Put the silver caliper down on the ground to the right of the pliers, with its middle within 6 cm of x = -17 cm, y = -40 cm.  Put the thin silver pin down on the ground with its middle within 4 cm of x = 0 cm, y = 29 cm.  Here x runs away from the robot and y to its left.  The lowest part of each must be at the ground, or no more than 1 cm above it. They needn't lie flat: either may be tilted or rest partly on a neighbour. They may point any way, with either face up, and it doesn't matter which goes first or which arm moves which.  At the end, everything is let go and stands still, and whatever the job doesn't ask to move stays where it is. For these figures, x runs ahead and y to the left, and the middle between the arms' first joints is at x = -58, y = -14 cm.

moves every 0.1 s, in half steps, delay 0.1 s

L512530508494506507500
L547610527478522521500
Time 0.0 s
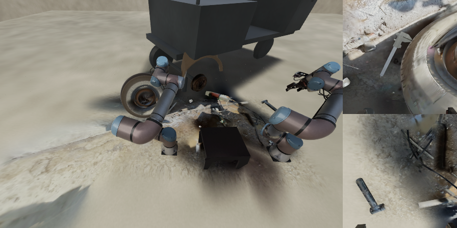C546 R757668484503589546400501506088 L490665502503587549400499509087

L590722539456544547500
L584708534459542544500
L607792517441562565500
L581728503455550551500
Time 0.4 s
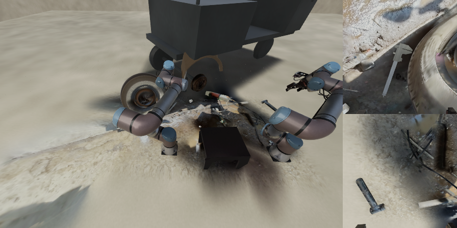C546 R757668484503589546400501506088 L498684506497593537403487522087

L588794473442570572500
L563726469456556558500
L556772438445574575500
L535704446458558559500
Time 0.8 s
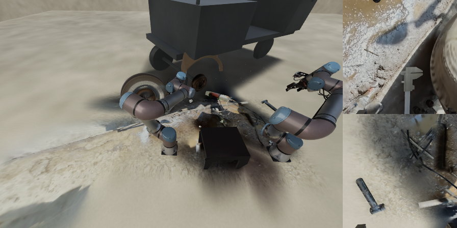C546 R757668484503589546400501506088 L508715505479596519418472550087

L518724423451572572500
L497708413451574574500
L486676420457566568500
L483624440470550550500
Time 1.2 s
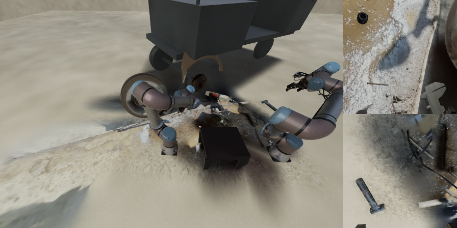C546 R757668484503589546400501506088 L511742497456589510445465576087

L486574463482532531500
L492538479491518516500
L496518491495508508500
L499508496
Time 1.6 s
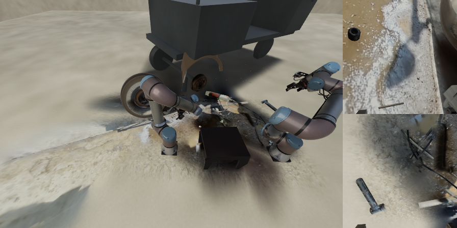C546 R757668484503589546400501506088 L510754491444582510465466587087

L499504498
hold
hold
hold
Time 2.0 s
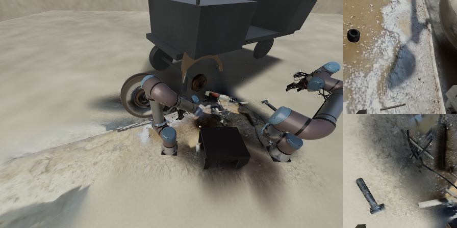C546 R757668484503589546400501506088 L510755490442581509466466588087

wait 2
L503498514499494498500
L505498552496478495500
L498504606493458492500
L479518664489440487500
L449538708487426483500
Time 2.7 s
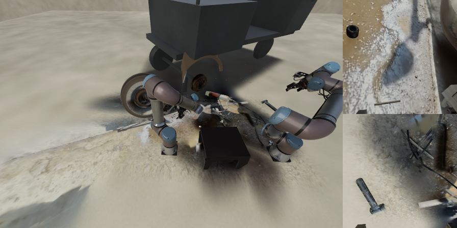C546 R757668484503589546400501506088 L510755496443582504459468585087

L421554719489426483500
L414556689492436486500
L429544634496456489500
L452530582497474493500
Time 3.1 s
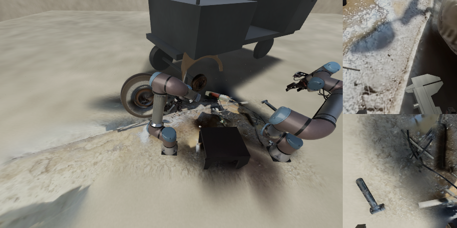C546 R757668484503589546400501506088 L503759520450585484434475571087

L473518542499486496500
L486510520499494498500
L494504511
L498502505
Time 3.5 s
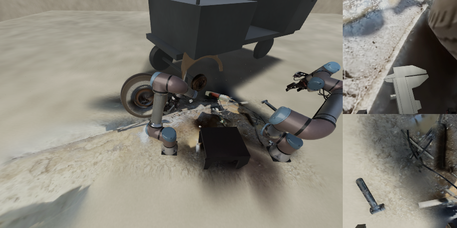C546 R757668484503589546400501506088 L499762527453586479428477565087

hold
hold
hold
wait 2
L500500500500500500460
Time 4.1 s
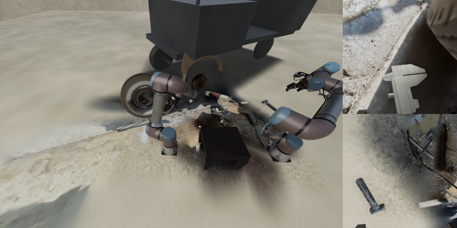C546 R757668484503589546400501506088 L498762528454586479428477565087

L501502502500498500460
L499504503500498500460
L500504504
L498506505500498500460
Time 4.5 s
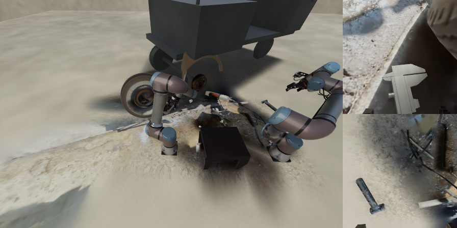C546 R757668484503589546400501506088 L498762528454586479427477565067

L498506507500498500468
L498506507499498498481
L498506507497498499480
L498506507497498499490
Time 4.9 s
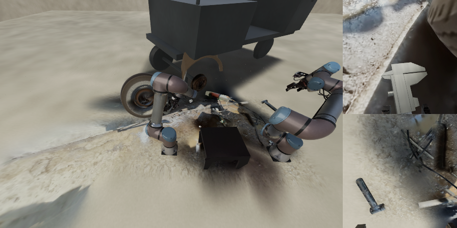C546 R757668484503589546400501506088 L498763528454586478427477564033

L498506507
L498506505
L498506505
L496506506
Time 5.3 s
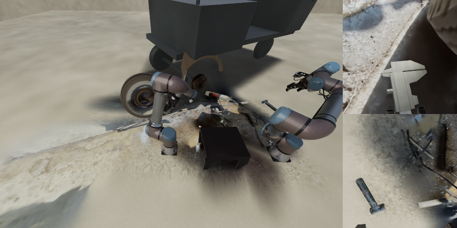C546 R757668484503589546400501506088 L498764529454586477427478564028

L496506506500498500500
L497506508
L498504507
L498504505498498501500
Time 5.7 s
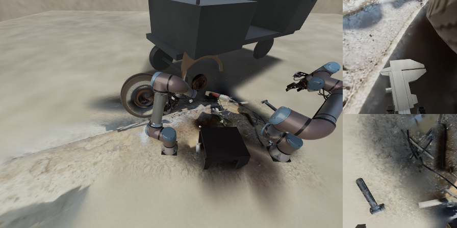C546 R757668484503589546400501506088 L498764530455586477426478564028

L498504505
L496504506
L495506504496498501500
L496506506
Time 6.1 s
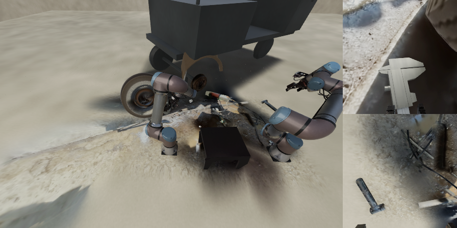C546 R757668484503589546400501506088 L498765530455586476426478564028

L495506504496498501500
L495506504
L495506504496498501500
L496506501492494501500
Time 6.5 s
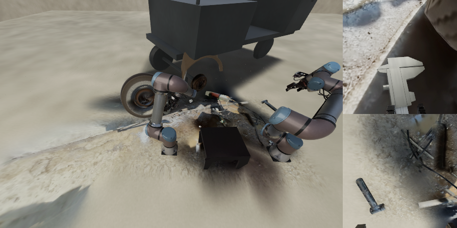C546 R757668484503589546400501506088 L498766531454585475426479564028

L496506501489492500500
L496506500487492499500
L497506499485488495500
L497506499485484493500
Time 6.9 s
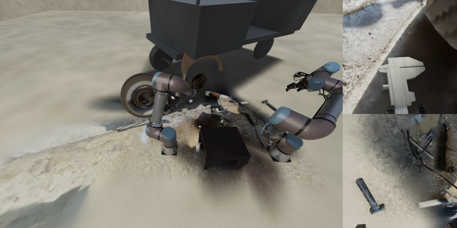C546 R757668484503589546400501506088 L497766531455584471424481562028

L500506500485484493500
L500506500486484492500
L501506502488484492500
L501506504488484492500
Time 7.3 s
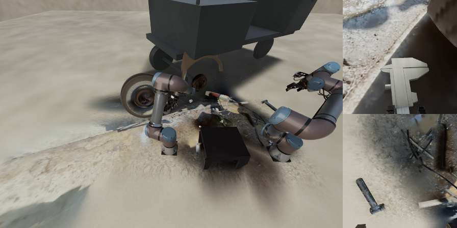C546 R757668484503589546400501506088 L497767531460584463420487559028

L501506504488482490500
L501506504490486491500
L501506502493488494500
L500506500497494497500
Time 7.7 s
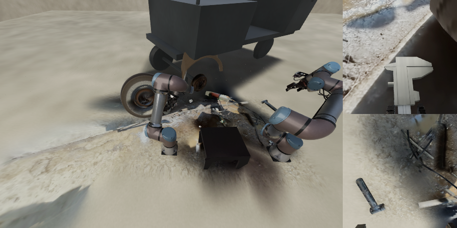C546 R757668484503589546400501506088 L498768532465583457416493554028

L500506500
L498508501
L498508501
L498508501
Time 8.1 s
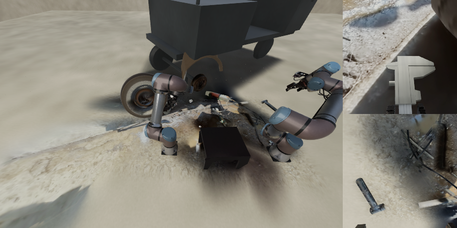C546 R757668484503589546400501506088 L498768532467583455415494552028

L498508501
L498508501
L497508499
L497508499
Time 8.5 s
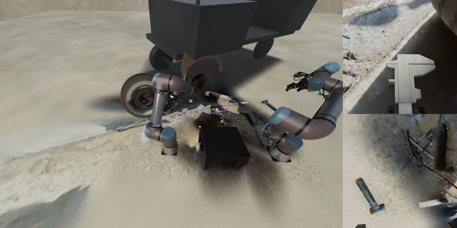C546 R757668484503589546400501506088 L498769532467583455415494552028

L497510499
L497510499
L497508499
L500500500
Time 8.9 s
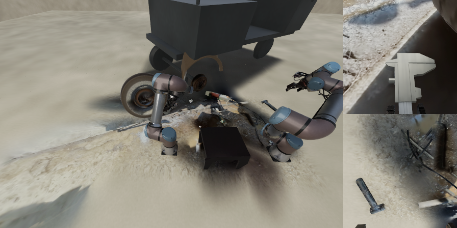C546 R757668484503589546400501506088 L498769532467583455415494552028

hold
L500498500
L500496500
L499494498
L500494500
L500496500
L500496500
hold
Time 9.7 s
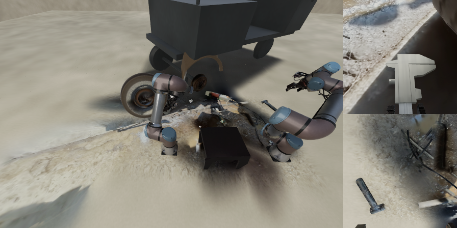C546 R757668484503589546400501506088 L498769532467583455415494552028

hold
L500500500
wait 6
L500502500
L500504500
L500504500
L500504500
L499504498
hold
hold
hold
hold
L500500500500500500472
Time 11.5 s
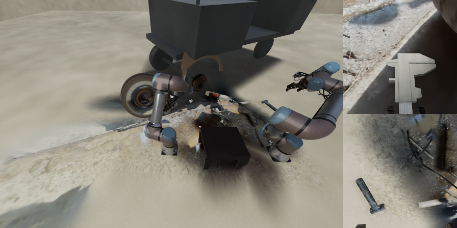C546 R757668484503589546400501506088 L498769532467583455415494552028

L500500500500500500472
L500500500500500500472
hold
L500500500500500500484
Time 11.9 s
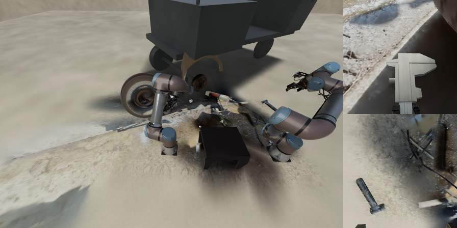C546 R757668484503589546400501506088 L498769532467583455415494552016

L500500500500500500484
L501500502500500500484
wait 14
L501496502504502505490
L499494503507504508490
L500488500513506512490
L499482496518510514490
L501476485520516514490
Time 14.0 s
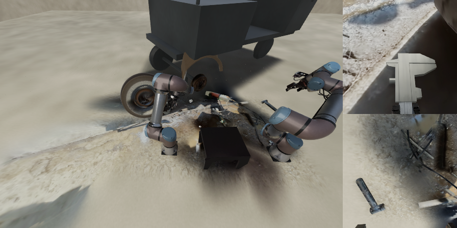C546 R757668484503589546400501506088 L498769532464583457416491553016

L503470473522522513490
L506470466518522508490
L509470462515522505490
L513472461511522502490
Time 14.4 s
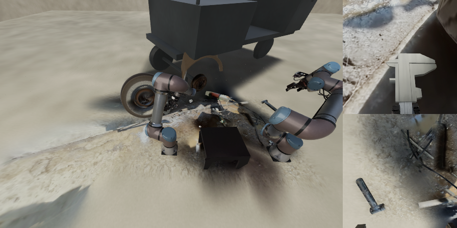C546 R757668484503589546400501506088 L498767529457584467421482558016

L515474462509520501490
L514478469506518500490
L516478470504516500490
L521478471504516499490
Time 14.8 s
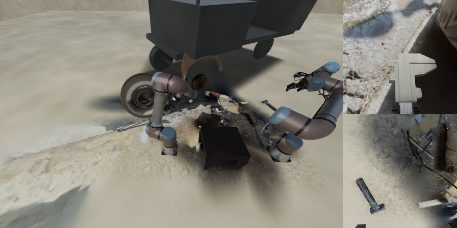C546 R757668484503589546400501506088 L500764524454585474426479564016

L525478469502516499490
L526478468502516499490
L528478466502516499490
L528476468502514499490
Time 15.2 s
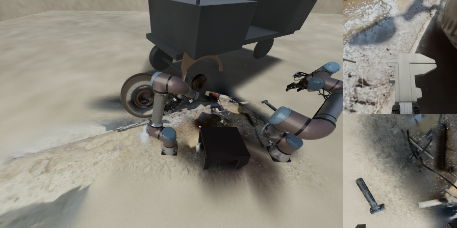C546 R757668484503589546400501506088 L503762520453585477430479568016

L531476469499512498490
L532476473499512498490
L534476472497512499490
L534476472497512499490
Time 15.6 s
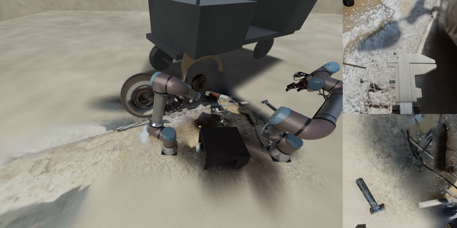C546 R757668484503589546400501506088 L506759517452585480434479572016

L534476472498512501490
L535476474498510501490
L536476476498510501490
L536476476498508501490
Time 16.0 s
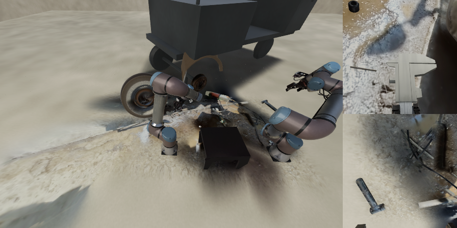C546 R757668484503589546400501506088 L511757513451585481437480575016

L534476476498508501490
L533476479498506501490
L531478480498506501490
L528480483
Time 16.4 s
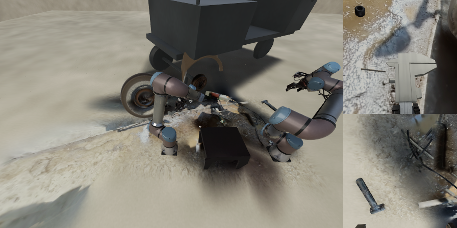C546 R757668484503589546400501506088 L515754510450585482440481578016

L527480486
L525480488500504500490
L524482489
L520482490500504500490
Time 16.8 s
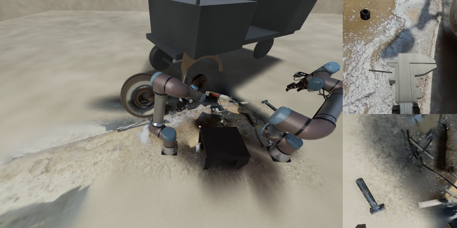C546 R757668484503589546400501506088 L518753508449584482441481579016

L518484491
L517486494
L517486494500502500490
L515486494
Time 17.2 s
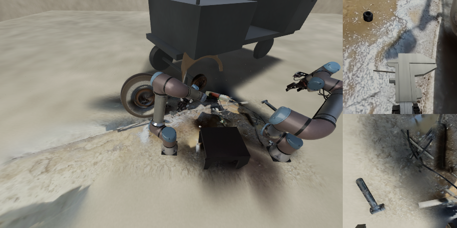C546 R757668484503589546400501506088 L520751507449584483442481580016

L513488495
L513488495500502500490
L511490496
L510490498
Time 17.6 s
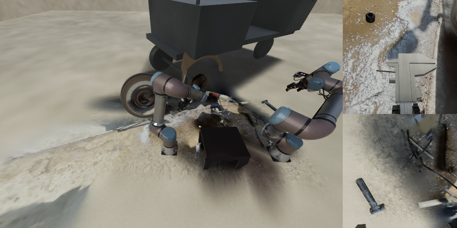C546 R757668484503589546400501506088 L521750506448584483443481580016

L510490498
L510490498
L510490498500502500490
L507490497
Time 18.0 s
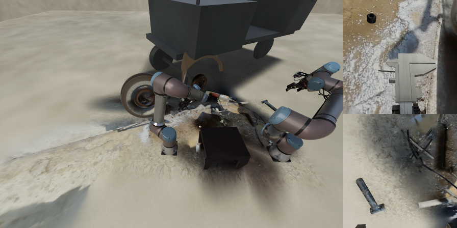C546 R757668484503589546400501506088 L522750506448584483443481580016

L507490497
L507490497
L508492499
L508492499
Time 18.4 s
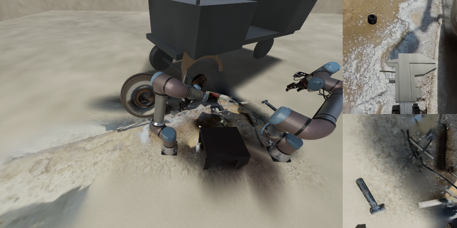C546 R757668484503589546400501506088 L523749505448584483444481581016

L508492499
L508492499
L506492500
L506492500
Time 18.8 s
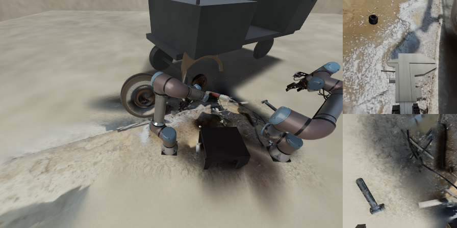C546 R757668484503589546400501506088 L524749505448584483444481581016

L504494500
L503494501
L503494501
L503494501
L503496501
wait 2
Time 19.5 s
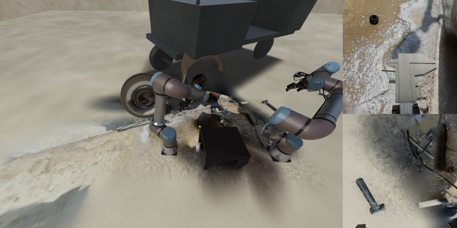C546 R757668484503589546400501506088 L524748505448584483444481581016

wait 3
L505500502
L523498509500498500490
L551496517501494497490
L585496527502488495490
L624496538503482492490
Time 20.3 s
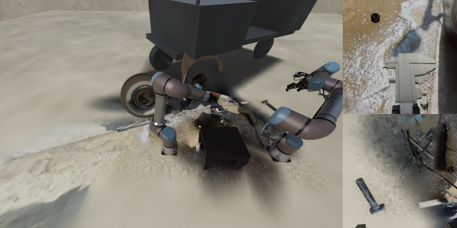C546 R757668484503589546400501506088 L527747506449584483443481580016

L661496546505476492490
L697496551505470490490
L729498551506466487490
L758500549506462487490
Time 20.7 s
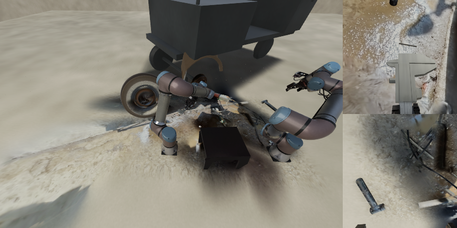C546 R757668484503589546400501506088 L545747511454586480435482574016

L704502535503470490490
L721506529503468490490
L739510520500464489490
L772514512499460487490
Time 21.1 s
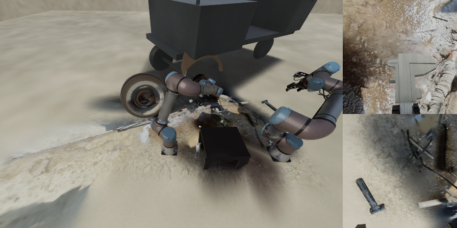C546 R757668484503589546400501506088 L573746516461589476425484564016

L719514506498466490490
L736518496496464491490
L746522483495462491490
L770528467493458492490
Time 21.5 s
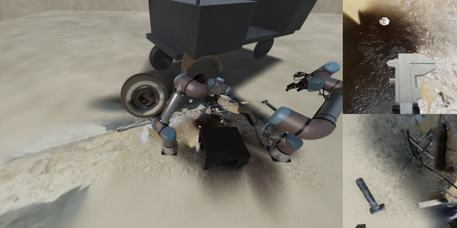C546 R757668484503589546400501506088 L602748518470591471415488551016

L715524469493466494490
L721528456492464495490
L722532441490462497490
L733536426489460498490
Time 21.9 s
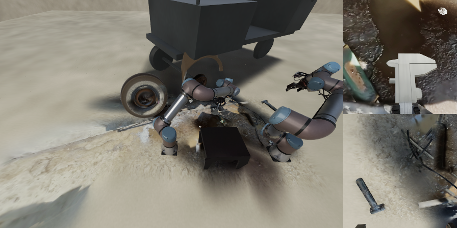C546 R757668484503589546400501506088 L631750514478591464408492538016

L737540409487458499490
L727542398485458499490
L707542393483462500490
L683540391483464500490
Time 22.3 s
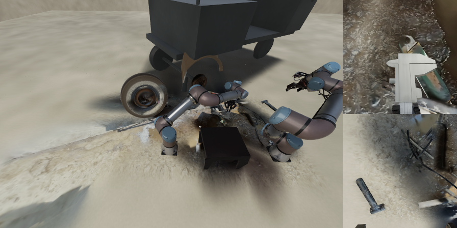C546 R757668484503589546400501506088 L659754504486589456402495521016

L659538394484468502490
L631534401484472504490
L606530413486476503490
L581526426489482504490
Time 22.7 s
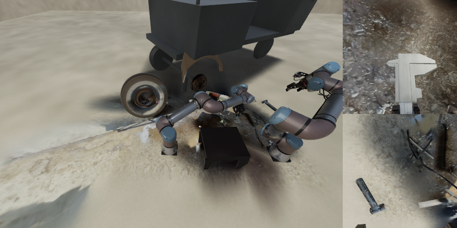C546 R757668484503589546400501506088 L680758492492586449400496508016

L557520446491488504490
L534516466494492502490
L518512480496496501490
L509508490
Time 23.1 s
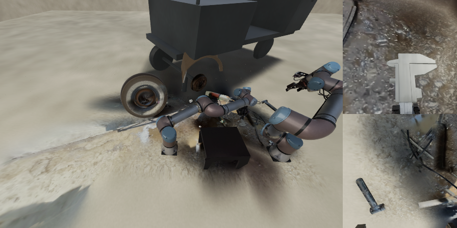C546 R757668484503589546400501506088 L688760485494584445400495502016

L502506495
L501506497
L499506498
L499506498
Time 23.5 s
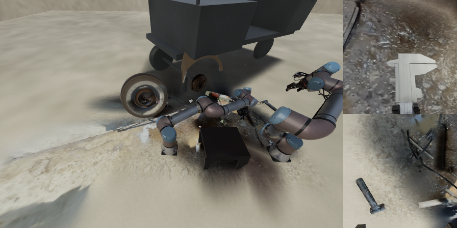C546 R757668484503589546400501506088 L689760484495583445400495501016

L500506500
hold
hold
hold
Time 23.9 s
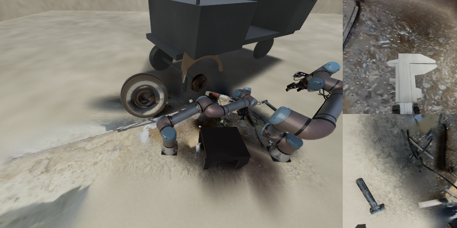C546 R757668484503589546400501506088 L688761484494583445400494501016

hold
hold
hold
hold
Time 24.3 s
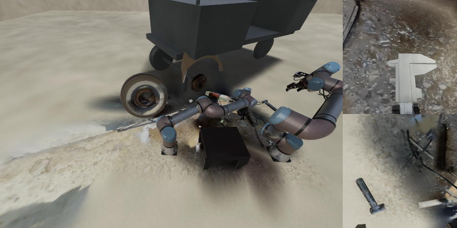C546 R757668484503589546400501506088 L689761484494583445400494501016

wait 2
L500514500
L500544500
L500560500
L500552500
L500536500
L500520500
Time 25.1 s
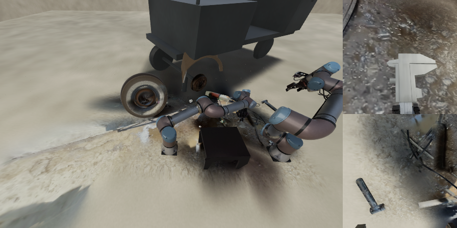C546 R757668484503589546400501506088 L689767484494583445400494501016

L500508500
hold
hold
hold
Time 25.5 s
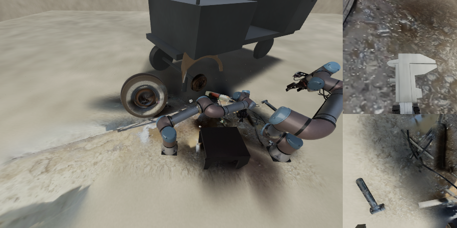C546 R757668484503589546400501506088 L688769484494583445400494501016

hold
hold
hold
L500498500500500500514
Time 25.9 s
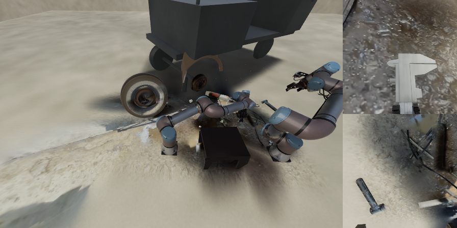C546 R757668484503589546400501506088 L689769484494583445400494501016

L500498500500500500512
L500498500500500500512
L500498500500500500512
L490456502506500500508
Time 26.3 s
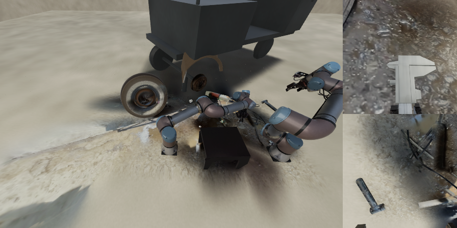C546 R757668484503589546400501506088 L689768484494583445400494501029

L482416503515500499500
L463378504530500499500
L448354505542500499500
L455382504538500498500
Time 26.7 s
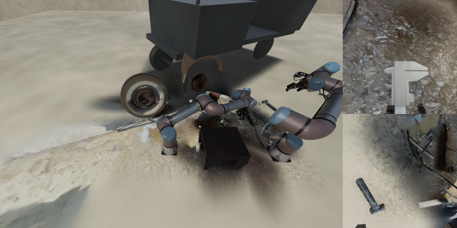C546 R757668484503589546400501506088 L687760484495586450400495501028

L465418503527500498500
L477454502516498498500
L487480501508498499500
L496492500
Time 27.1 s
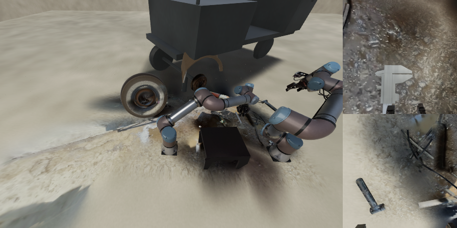C546 R757668484503589546400501506088 L682748485495592461400495501028

hold
hold
hold
hold
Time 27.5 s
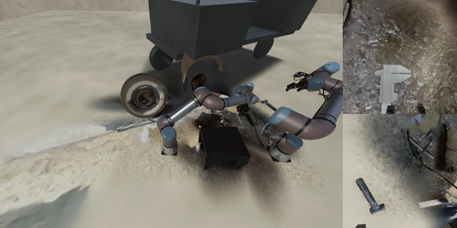C546 R757668484503589546400501506088 L681747485496593462400495500028

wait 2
L496502501
L490500508502500499500
L477500517504498500500
L458496531507496502500
L441490546511494502500
L419490557514490503500
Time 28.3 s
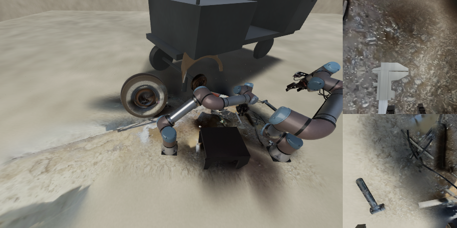C546 R757668484503589546400501506088 L679747486496593464400495499028

L397490567519488504500
L376490573521486505500
L352490578524484506500
L329492580526482505500
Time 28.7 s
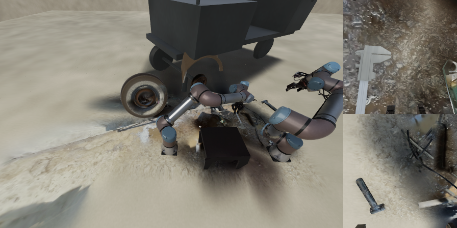C546 R757668484503589546400501506088 L668746494496595470400494494028

L307494578528480506500
L284498574530478506500
L264502567531476508500
L244506559533474507500
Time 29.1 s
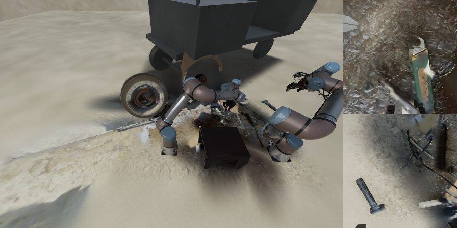C546 R757668484503589546400501506088 L646745503495598481401493486028

L299506540526480505500
L287512532526480507500
L273516522526478507500
L242522513529476508500
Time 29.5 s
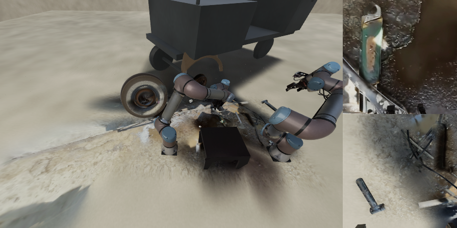C546 R757668484503589546400501506088 L620746509494599492403492476028

L291518507524482506500
L275524498526480505500
L262528488526480507500
L237536478529476508500
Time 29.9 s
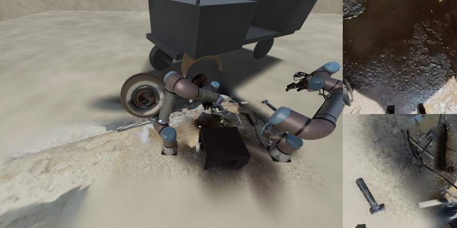C546 R757668484503589546400501506088 L592749510491600502406493467028

L289530480524480506500
L279534471524480506500
L276538462524480506500
L259544451526478507500
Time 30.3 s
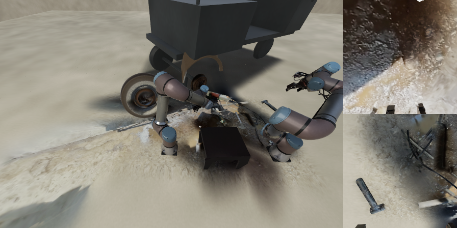C546 R757668484503589546400501506088 L565752508488599512409494458028

L251548441526478507500
L308538451520482507500
L315538448519484505500
L327538446519484505500
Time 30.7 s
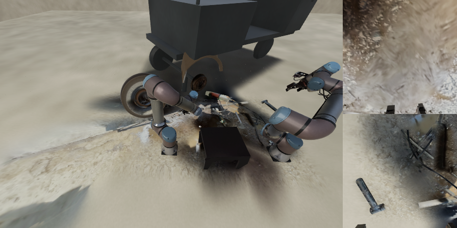C546 R757668484503589546400501506088 L537757502484597520414496450028

L329540443519484505500
L337540442517484506500
L356536448515486505500
L382530455512488504500
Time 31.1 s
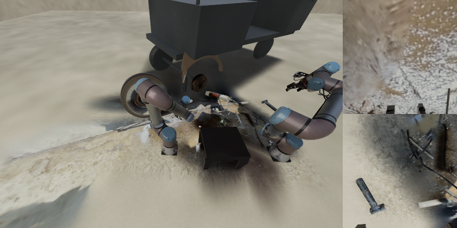C546 R757668484503589546400501506088 L517762495480594527417498444028

L414522466510492503500
L445514478507494502500
L467510487
L483506494
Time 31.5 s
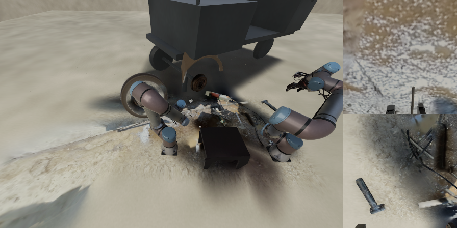C546 R757668484503589546400501506088 L506765491478593530419500441028

L490502497
L493502498
L496500500
hold
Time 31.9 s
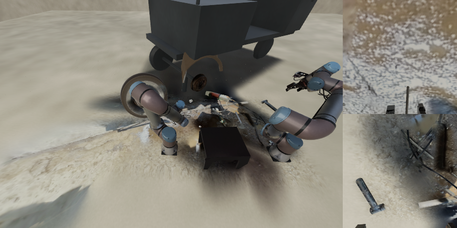C546 R757668484503589546400501506088 L505765491478593530420500440028

hold
hold
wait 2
L500504500498502501494
L500508500498502501494
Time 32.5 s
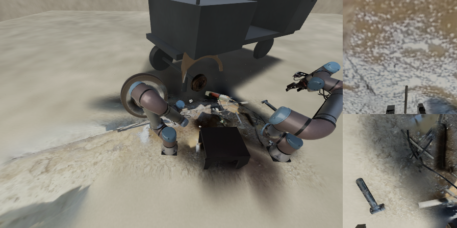C546 R757668484503589546400501506088 L504765491478593530420500440028

L500510500500502500494
L500512500
L498512501
L498512501
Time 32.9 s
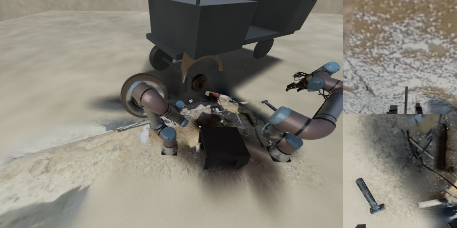C546 R757668484503589546400501506088 L504766491478593531419500441022

L498510501
L498510501
L498510501
L498510501
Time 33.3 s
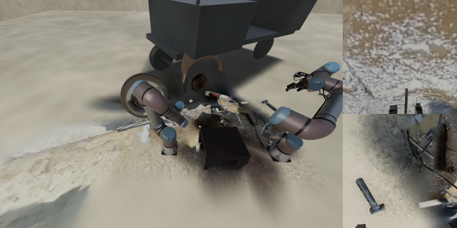C546 R757668484503589546400501506088 L504767491478593531419500441022

L498510501
L498510501
L498508501
L498508501
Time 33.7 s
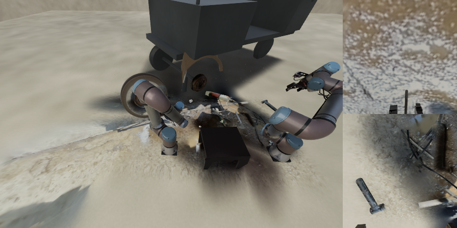C546 R757668484503589546400501506088 L504769491478593531419500441022

L500508500
L500508500
L500506500
L500506500
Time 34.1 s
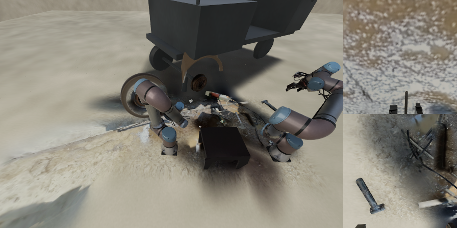C546 R757668484503589546400501506088 L504769491478593531419500441022

hold
hold
hold
hold
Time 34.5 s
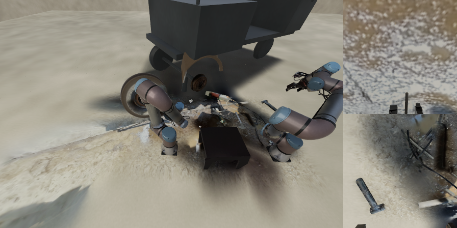C546 R757668484503589546400501506088 L504770491478593531419500441022

hold
hold
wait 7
L500500500498500501478
L500500500498500501478
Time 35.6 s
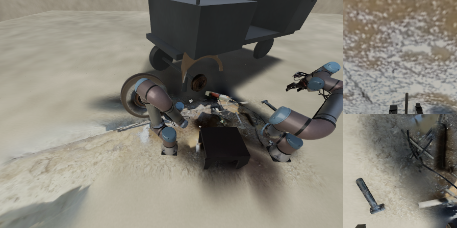C546 R757668484503589546400501506088 L504770491478593531419500441022

L500500500498498501478
hold
L500500500500500500500
L500500500500500500507
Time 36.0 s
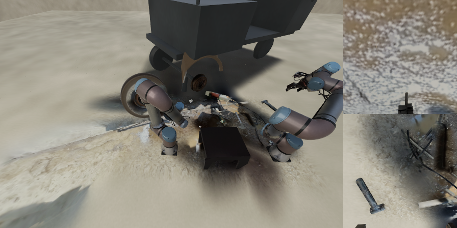C546 R757668484503589546400501506088 L503770491477593530419499441002

L500502500500500500507
L500502500500500500507
L500500500500500500507
L500500500500500500493
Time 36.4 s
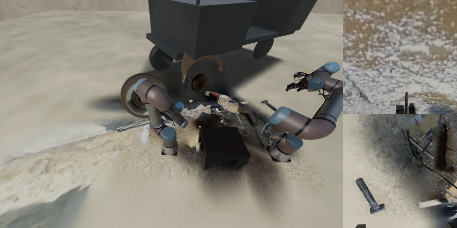C546 R757668484503589546400501506088 L503770491477593530419499441008

L500500500500500500490
L500500500500500500490
L500500500500500500490
hold
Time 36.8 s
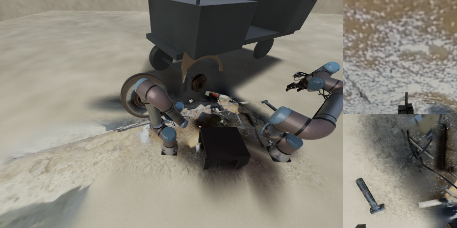C546 R757668484503589546400501506088 L503770491477593530419499441003

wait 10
L506460493
L510420486
L510422488
L509436490
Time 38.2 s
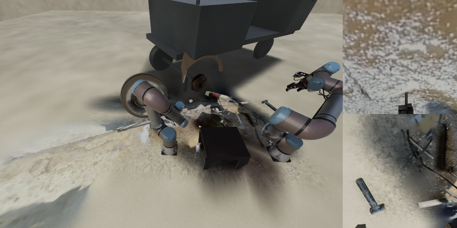C546 R757668484503589546400501506088 L503766490477593530419499441002

L504460494
L503480497
L502490499
L503494501
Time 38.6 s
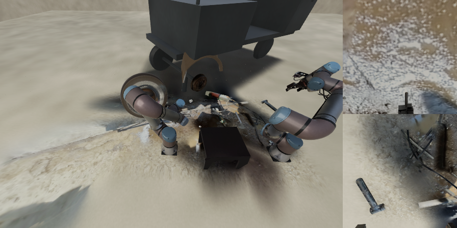C546 R757668484503589546400501506088 L504761489477593530419499441002

hold
hold
hold
hold
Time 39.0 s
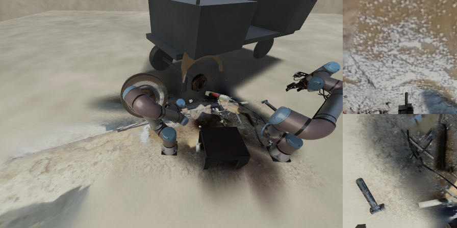C546 R757668484503589546400501506088 L504760489477593530419499441002

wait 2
L505500507
L518492530499504498497
L535482564499510498497
L554476608501518497497
L569474652501524497497
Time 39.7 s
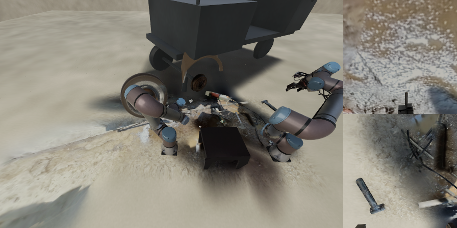C546 R757668484503589546400501506088 L506759493478593531418500442002

L574482692504530499497
L569496724504534500497
L556514742508534503497
L536532745508534505497
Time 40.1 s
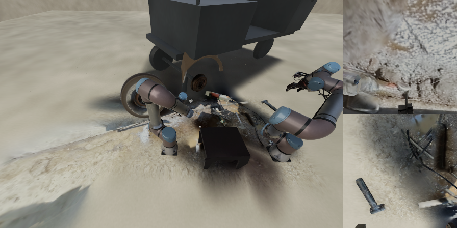C546 R757668484503589546400501506088 L515756514482592534412501452002

L518544731508532505497
L503550698508526505497
L493544650506520504497
L493532599505514502497
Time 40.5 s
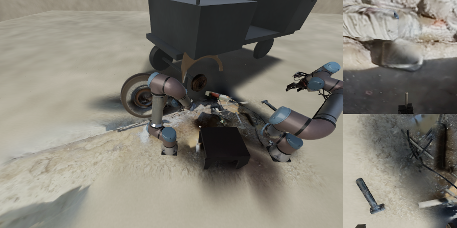C546 R757668484503589546400501506088 L519760541485591539407500464002

L494520558503508503497
L496510529
L499504513
L498502505
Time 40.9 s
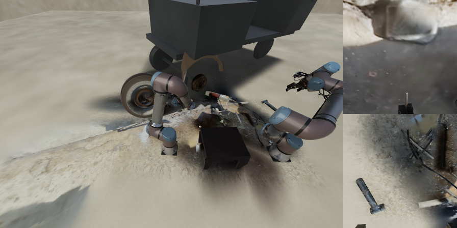C546 R757668484503589546400501506088 L518763550486590541405500468002

hold
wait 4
L500510500
L500532500
L500544500
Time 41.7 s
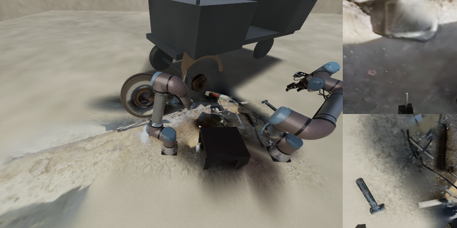C546 R757668484503589546400501506088 L518764551486590542405500468002

L499540498
L499530498
L499518498
L499510498
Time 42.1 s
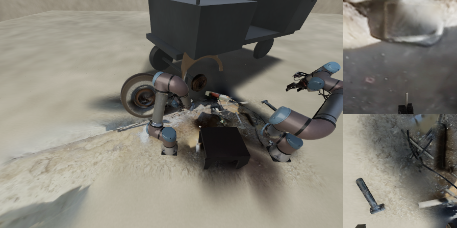C546 R757668484503589546400501506088 L518768551486590542405500468002

L499506498
L499504498
L499502498
hold
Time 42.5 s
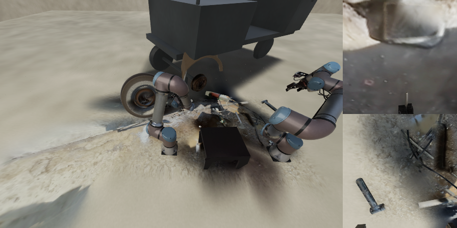C546 R757668484503589546400501506088 L518769551486590542405500468002

L501500497499500498525
L501498497499500498525
L502498499500500500525
L500496500500500500525
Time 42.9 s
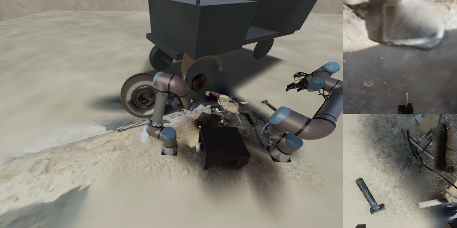C546 R757668484503589546400501506088 L518769551486590541405500468008

L503468492500500500514
L505442485
L510418470
L514404458
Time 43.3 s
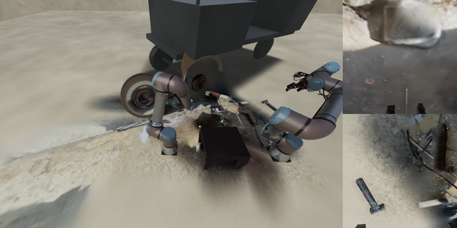C546 R757668484503589546400501506088 L518766550486590541405500468027

L512422463
L509446473
L504468483
L503484492
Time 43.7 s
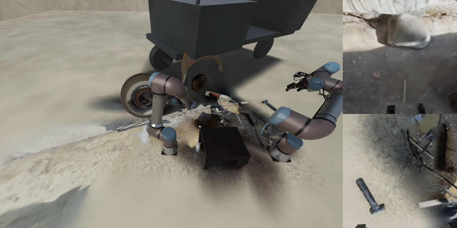C546 R757668484503589546400501506088 L519757546486590541405500468027

L501492497
L502498499
L500500500
hold
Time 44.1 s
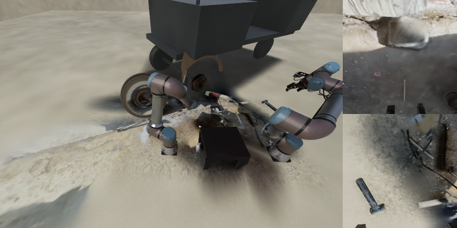C546 R757668484503589546400501506088 L520755545486590541405500468027

hold
hold
hold
hold
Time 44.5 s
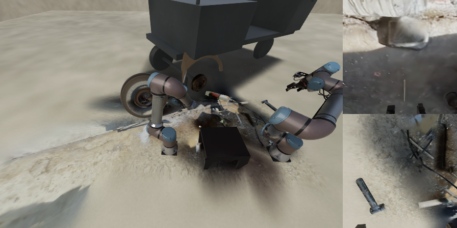C546 R757668484503589546400501506088 L520755545486590541405500468027

hold
hold
hold
hold
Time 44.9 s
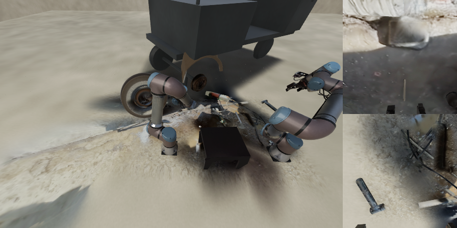C546 R757668484503589546400501506088 L520755545486590541405500468027

hold
hold
hold
hold
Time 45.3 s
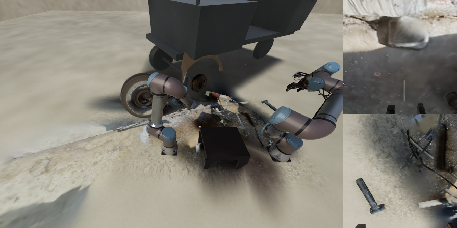C546 R757668484503589546400501506088 L520755545486590541405500468027

done
